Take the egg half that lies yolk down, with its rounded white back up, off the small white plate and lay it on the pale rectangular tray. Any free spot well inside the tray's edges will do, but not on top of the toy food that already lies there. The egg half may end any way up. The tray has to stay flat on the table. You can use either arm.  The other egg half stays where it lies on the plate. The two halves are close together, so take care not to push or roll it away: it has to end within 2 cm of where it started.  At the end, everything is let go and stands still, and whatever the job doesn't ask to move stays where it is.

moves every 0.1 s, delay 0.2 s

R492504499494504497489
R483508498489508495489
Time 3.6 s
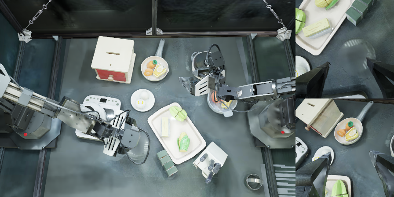C569 R531713352437552558577534554066 L485729297556583501472520406066

R470510495481514492494
R464511493475518490500
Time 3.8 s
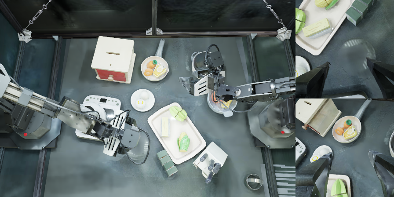C569 R529716352444560557582533546056 L485729297556583501472520406066

R459512491471521489500
R457513490468523489500
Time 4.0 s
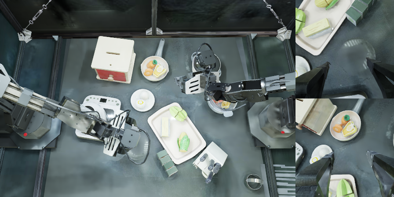C569 R523719351455572553589531532056 L485729297556583501472520406066

R457513491468524489500
R457512493468524489500
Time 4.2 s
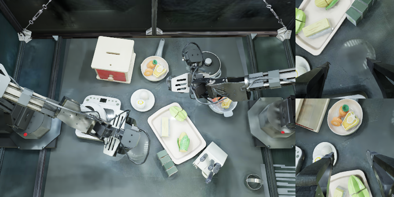C569 R518721350466582547594529519056 L485729297556583501472520406066

R459510493471521489500
R461507493473520490500
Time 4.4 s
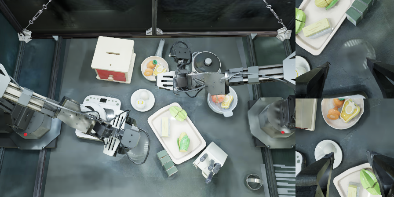C569 R511725348480592534598522499056 L485729297556583501472520406066

R466504494477517492500
R469501495481514494500
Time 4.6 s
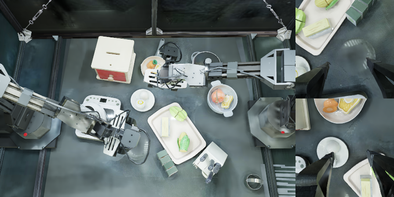C569 R505728347492598520598512484056 L485729297556583501472520406066

R472498497486510497500
R474497498490507499500
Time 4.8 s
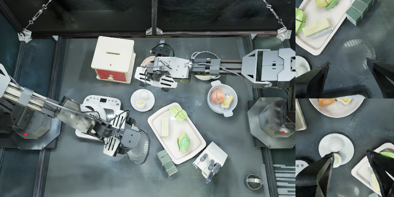C569 R500731345499600508597503474056 L485729297556583501472520406066

R482493499495504501500
R489490501499502502500
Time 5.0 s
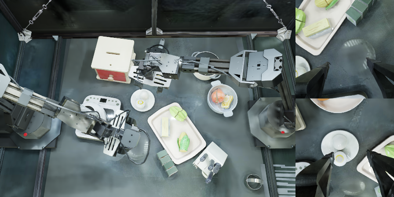C569 R496733345503600501595498470056 L485729297556583501472520406066

R493488502500501503500
R494488502500501504500
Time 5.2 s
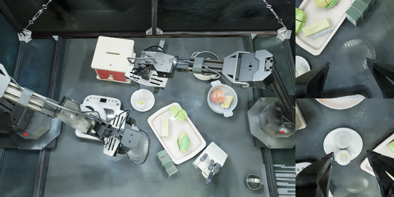C569 R495733344504600500595496468056 L485729297556583501472520406066

R495488503501500504500
R495488502501500504500
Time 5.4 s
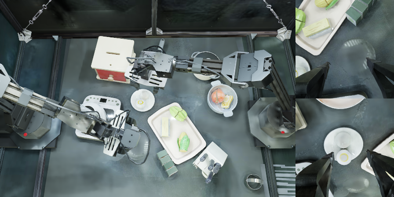C569 R495733344504600499595496468056 L485729297556583501472520406066

R496488503501500503500
R496489502
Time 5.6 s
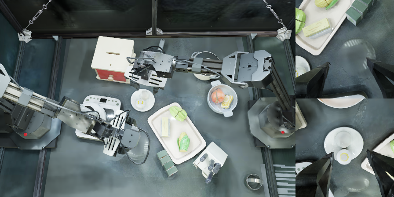C569 R494733344503600499595497468056 L485729297556583501472520406066

R497490502
R499493501
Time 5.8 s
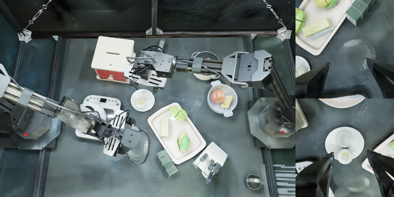C569 R494732345502600500595498468056 L485729297556583501472520406066

R499496501
hold
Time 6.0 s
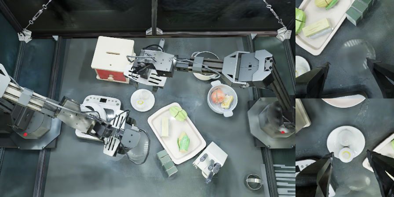C569 R493731345501600500595499468056 L485729297556583501472520406066

hold
hold
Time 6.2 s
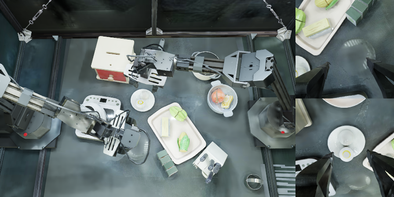C569 R493730345501600500595499468056 L485729297556583501472520406066

hold
R499511502
R497522504
R498532503
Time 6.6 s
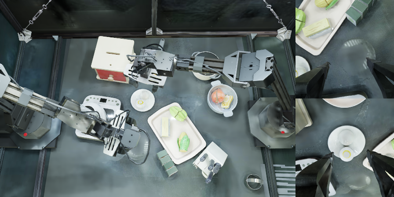C569 R493730345500600501595501468056 L485729297556583501472520406066

R501541502
R504541500499500497500
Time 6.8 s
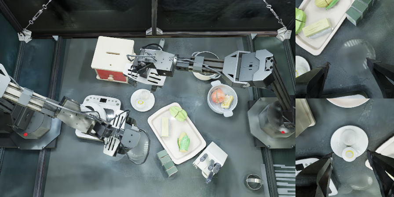C569 R491732346498600501595502468056 L485729297556583501472520406066

R506537499499500497500
R506532499499500497500
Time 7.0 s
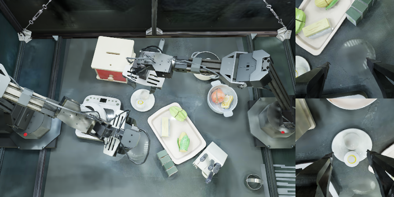C569 R491737346498600501595502468056 L485729297556583501472520406066

R506528499499500496500
R506522499499500496500
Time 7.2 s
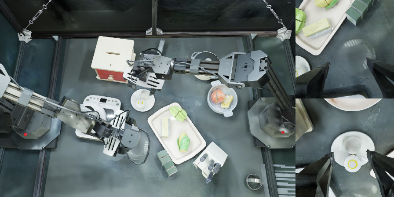C569 R491741346497600501595503468056 L485729297556583501472520406066

R507518499499500496500
R506514499499500497500
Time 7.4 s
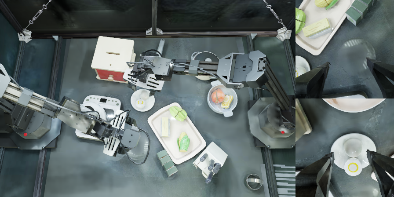C569 R491743346498600501595502468056 L485729297556583501472520406066

R506514499499500497500
R506514499499500497500
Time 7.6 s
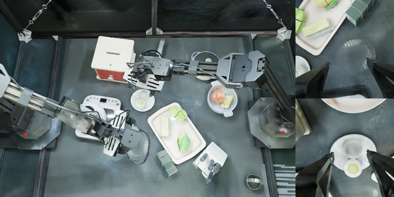C569 R491743346498600501595502468056 L485729297556583501472520406066

R505511499
R504506499
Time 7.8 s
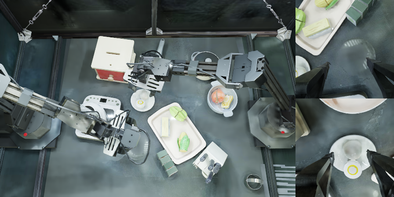C569 R492745346500600501595500468056 L485729297556583501472520406066

R502503499
hold
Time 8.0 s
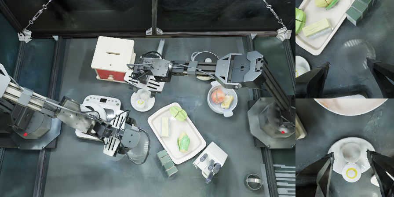C569 R492746346501600500595500468056 L485729297556583501472520406066

hold
hold
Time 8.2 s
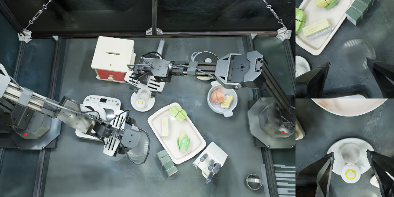C569 R492746346501600500595499468056 L485729297556583501472520406066

hold
R500500500500500500469
R500500500500500500469
R500500500500500500482
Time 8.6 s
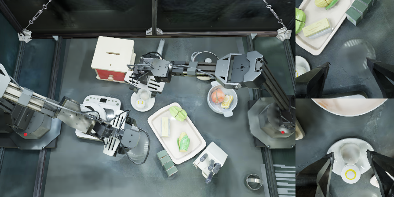C569 R492746346501600500595499468039 L485729297556583501472520406066

R500500500500500500492
R500500500500500500492
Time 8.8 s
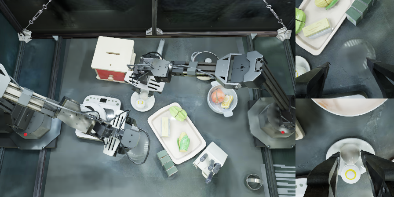C569 R492746346501600500595499468035 L485729297556583501472520406066

R500500500500500500492
R500490500
R500479500
R503460495500497501490
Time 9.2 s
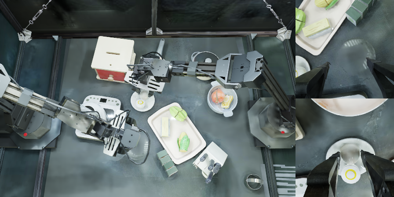C569 R493746346501600500595499468035 L485729297556583501472520406066

R505443490500495502490
R517441474501492504490
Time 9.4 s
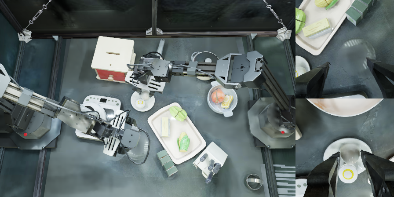C569 R495744345504600499595496469035 L485729297556583501472520406066

R530452458501489503490
R539469444501486503490
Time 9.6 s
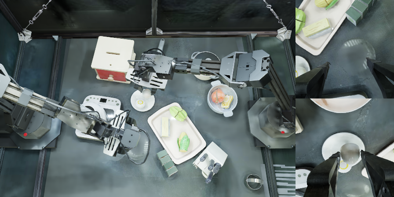C569 R497734344503600499596497472035 L485729297556583501472520406066

R544482441500485502490
R542489446500487502490
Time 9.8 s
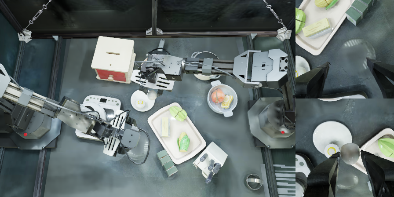C569 R506728332502600500598498482035 L485729297556583501472520406066

R541493451500489501490
R535494458500494501490
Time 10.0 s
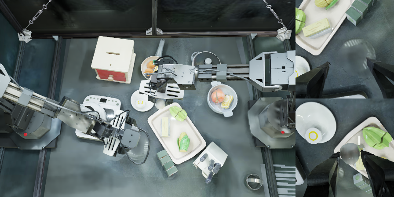C569 R514727323502600500599498489035 L485729297556583501472520406066

R530495463500497501490
R524496471
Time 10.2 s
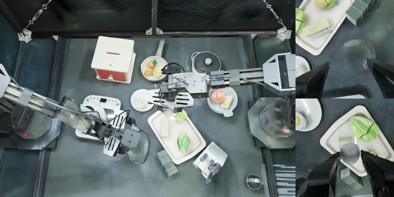C569 R520726316502600500600498493035 L485729297556583501472520406066

R518497477
R510498486
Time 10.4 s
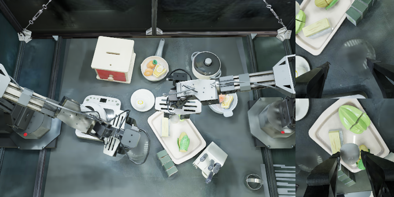C569 R524726312501600500600499493035 L485729297556583501472520406066

R505498492
R501499496
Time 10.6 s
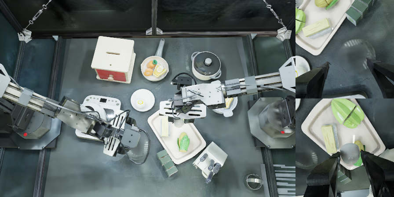C569 R526725310501600500600499494035 L485729297556583501472520406066

R500499497
R500499497
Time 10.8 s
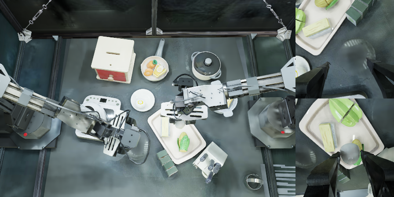C569 R526725310501600500600499493035 L485729297556583501472520406066

R500499497
R500499497
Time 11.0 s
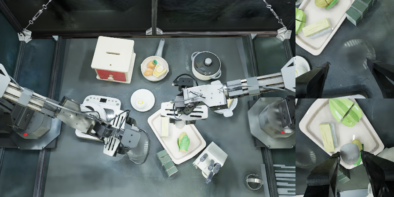C569 R526725310501600500600499493035 L485729297556583501472520406066

hold
hold
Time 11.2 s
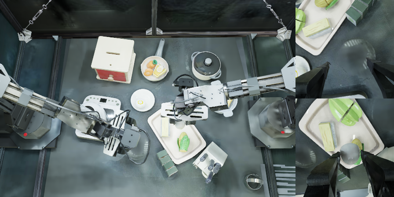C569 R526725309501600500600499493035 L485729297556583501472520406066

hold
hold
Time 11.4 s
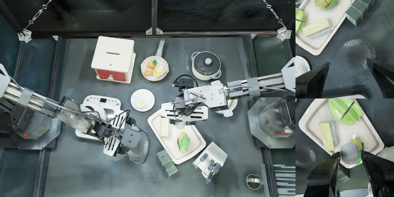C569 R526725309501600500600499493035 L485729297556583501472520406066

R499512503
R499523506
R500535505
R501541504
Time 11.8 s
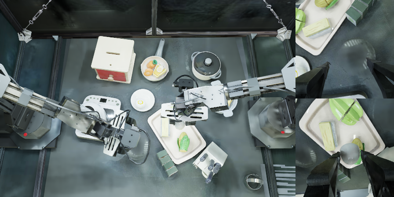C569 R526727309499600500600501494035 L485729297556583501472520406066

R501539504
R502536504
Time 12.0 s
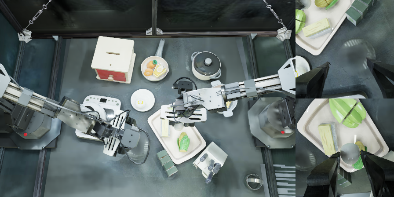C569 R525735309499600500600501494035 L485729297556583501472520406066

R502531504
R503526504
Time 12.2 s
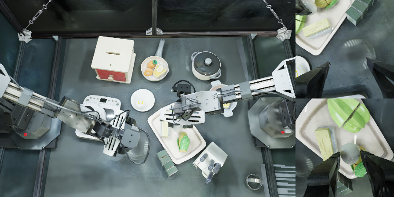C569 R525740309499600500600501494035 L485729297556583501472520406066

R503522504
R503517504
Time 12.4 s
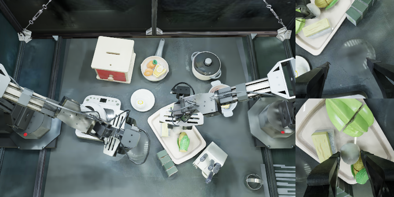C569 R525743309499600500600501494035 L485729297556583501472520406066

R503513504
R503509504
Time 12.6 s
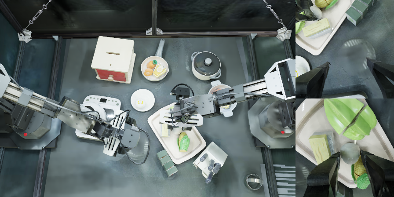C569 R525745309499600500600501494035 L485729297556583501472520406066

R503506504
R503506504
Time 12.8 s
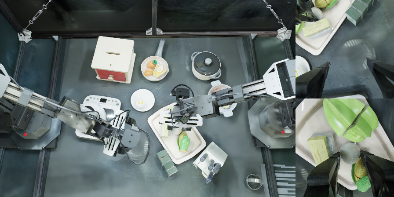C569 R525745309499600500600501494035 L485729297556583501472520406066

R503506504
R503505503
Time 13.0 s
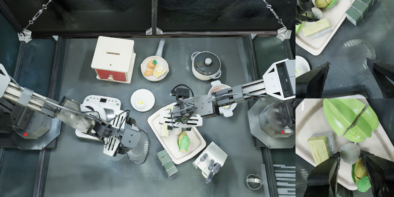C569 R525746310499600500600501494035 L485729297556583501472520406066

R503504502
R502503502
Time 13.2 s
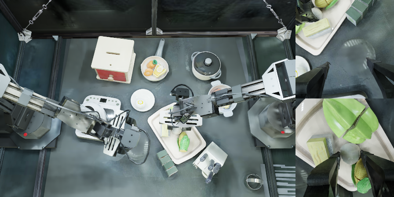C569 R525746310499600500600500494035 L485729297556583501472520406066

R502503502
R502503502
R502503502
R502503502
R502503502
R502503502
R502503502
R501503502
R502503502
R501502502501500499514
R501502502501500499509
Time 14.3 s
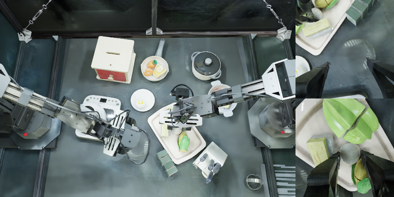C569 R526746310500600500600500494036 L485729297556583501472520406066

R501500501
R499497498
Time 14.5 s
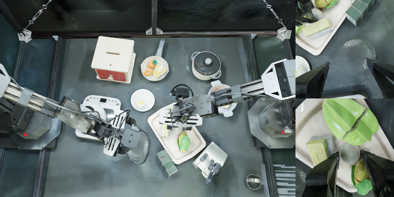C569 R526747311501600500600499494044 L485729297556583501472520406066

R499489498
R499482498
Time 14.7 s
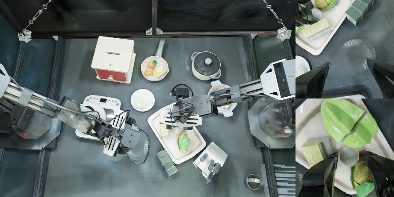C569 R526747311501600500600499494043 L485729297556583501472520406066

R497468499
R494458499
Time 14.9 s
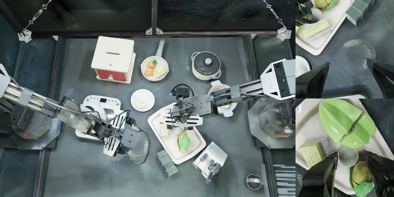C569 R528745311503600501600497494043 L485729297556583501472520406066

R493455499500500503500
R494457498499500503500
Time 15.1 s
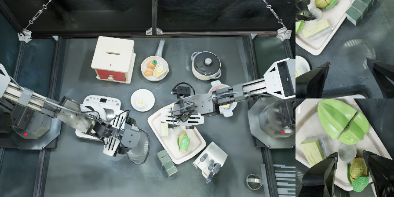C569 R528739311504600501600497494043 L485729297556583501472520406066

R493463498499500503500
R494469499500500503500
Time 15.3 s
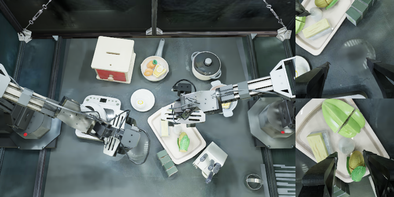C569 R528734311504600501600496494043 L485729297556583501472520406066

R494479499500500503500
R494485499500500503500
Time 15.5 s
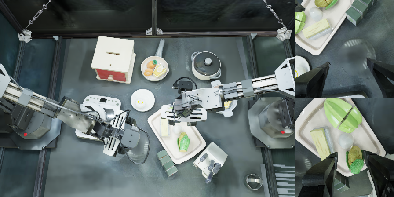C569 R528731311504600500600496494043 L485729297556583501472520406066

R494490499500500503500
R494490499500500503500
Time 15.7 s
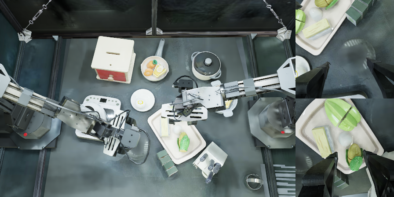C569 R528730311504600500600496494043 L485729297556583501472520406066

R494491499500500503500
R493491499500500504500
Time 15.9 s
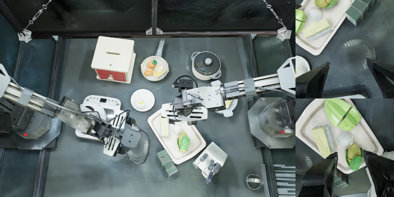C569 R528730311504600500600496494043 L485729297556583501472520406066

R495493499
R497496499
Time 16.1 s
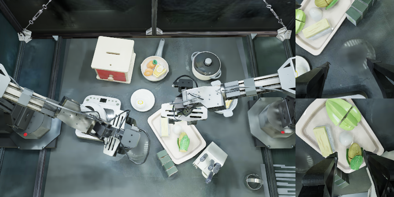C569 R527728311502600500600498494043 L485729297556583501472520406066

R498498499
hold
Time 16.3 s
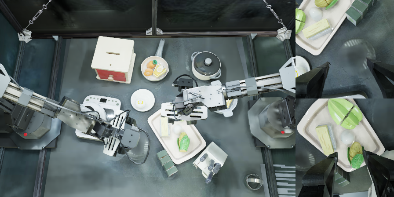C569 R526727311501600500600499493043 L485729297556583501472520406066

hold
hold
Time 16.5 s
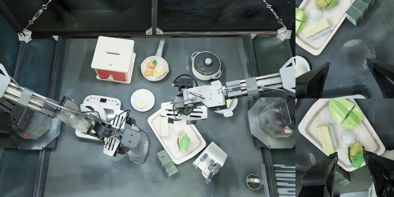C569 R526727311501600500600499493043 L485729297556583501472520406066

hold
hold
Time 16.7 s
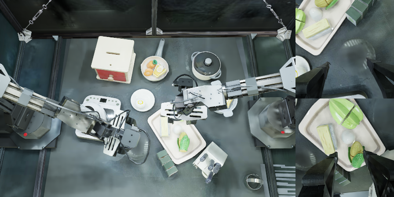C569 R526727311501600500600499493043 L485729297556583501472520406066

hold
hold
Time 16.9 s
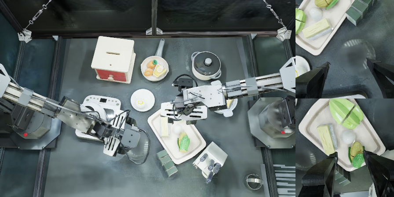C569 R526727311501600500600499493043 L485729297556583501472520406066

hold
hold
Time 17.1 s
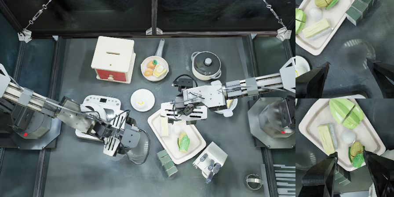C569 R526727310501600500600499493043 L485729297556583501472520406066

hold
hold
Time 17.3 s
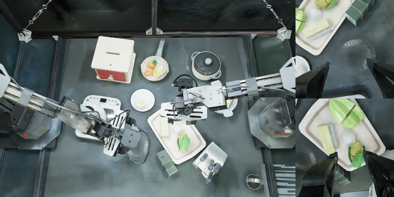C569 R526727310501600500600499493043 L485729297556583501472520406066

hold
hold
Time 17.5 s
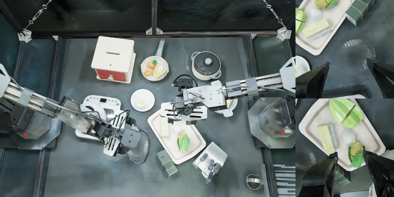C569 R526727310501600500600499493043 L485729297556583501472520406066

done
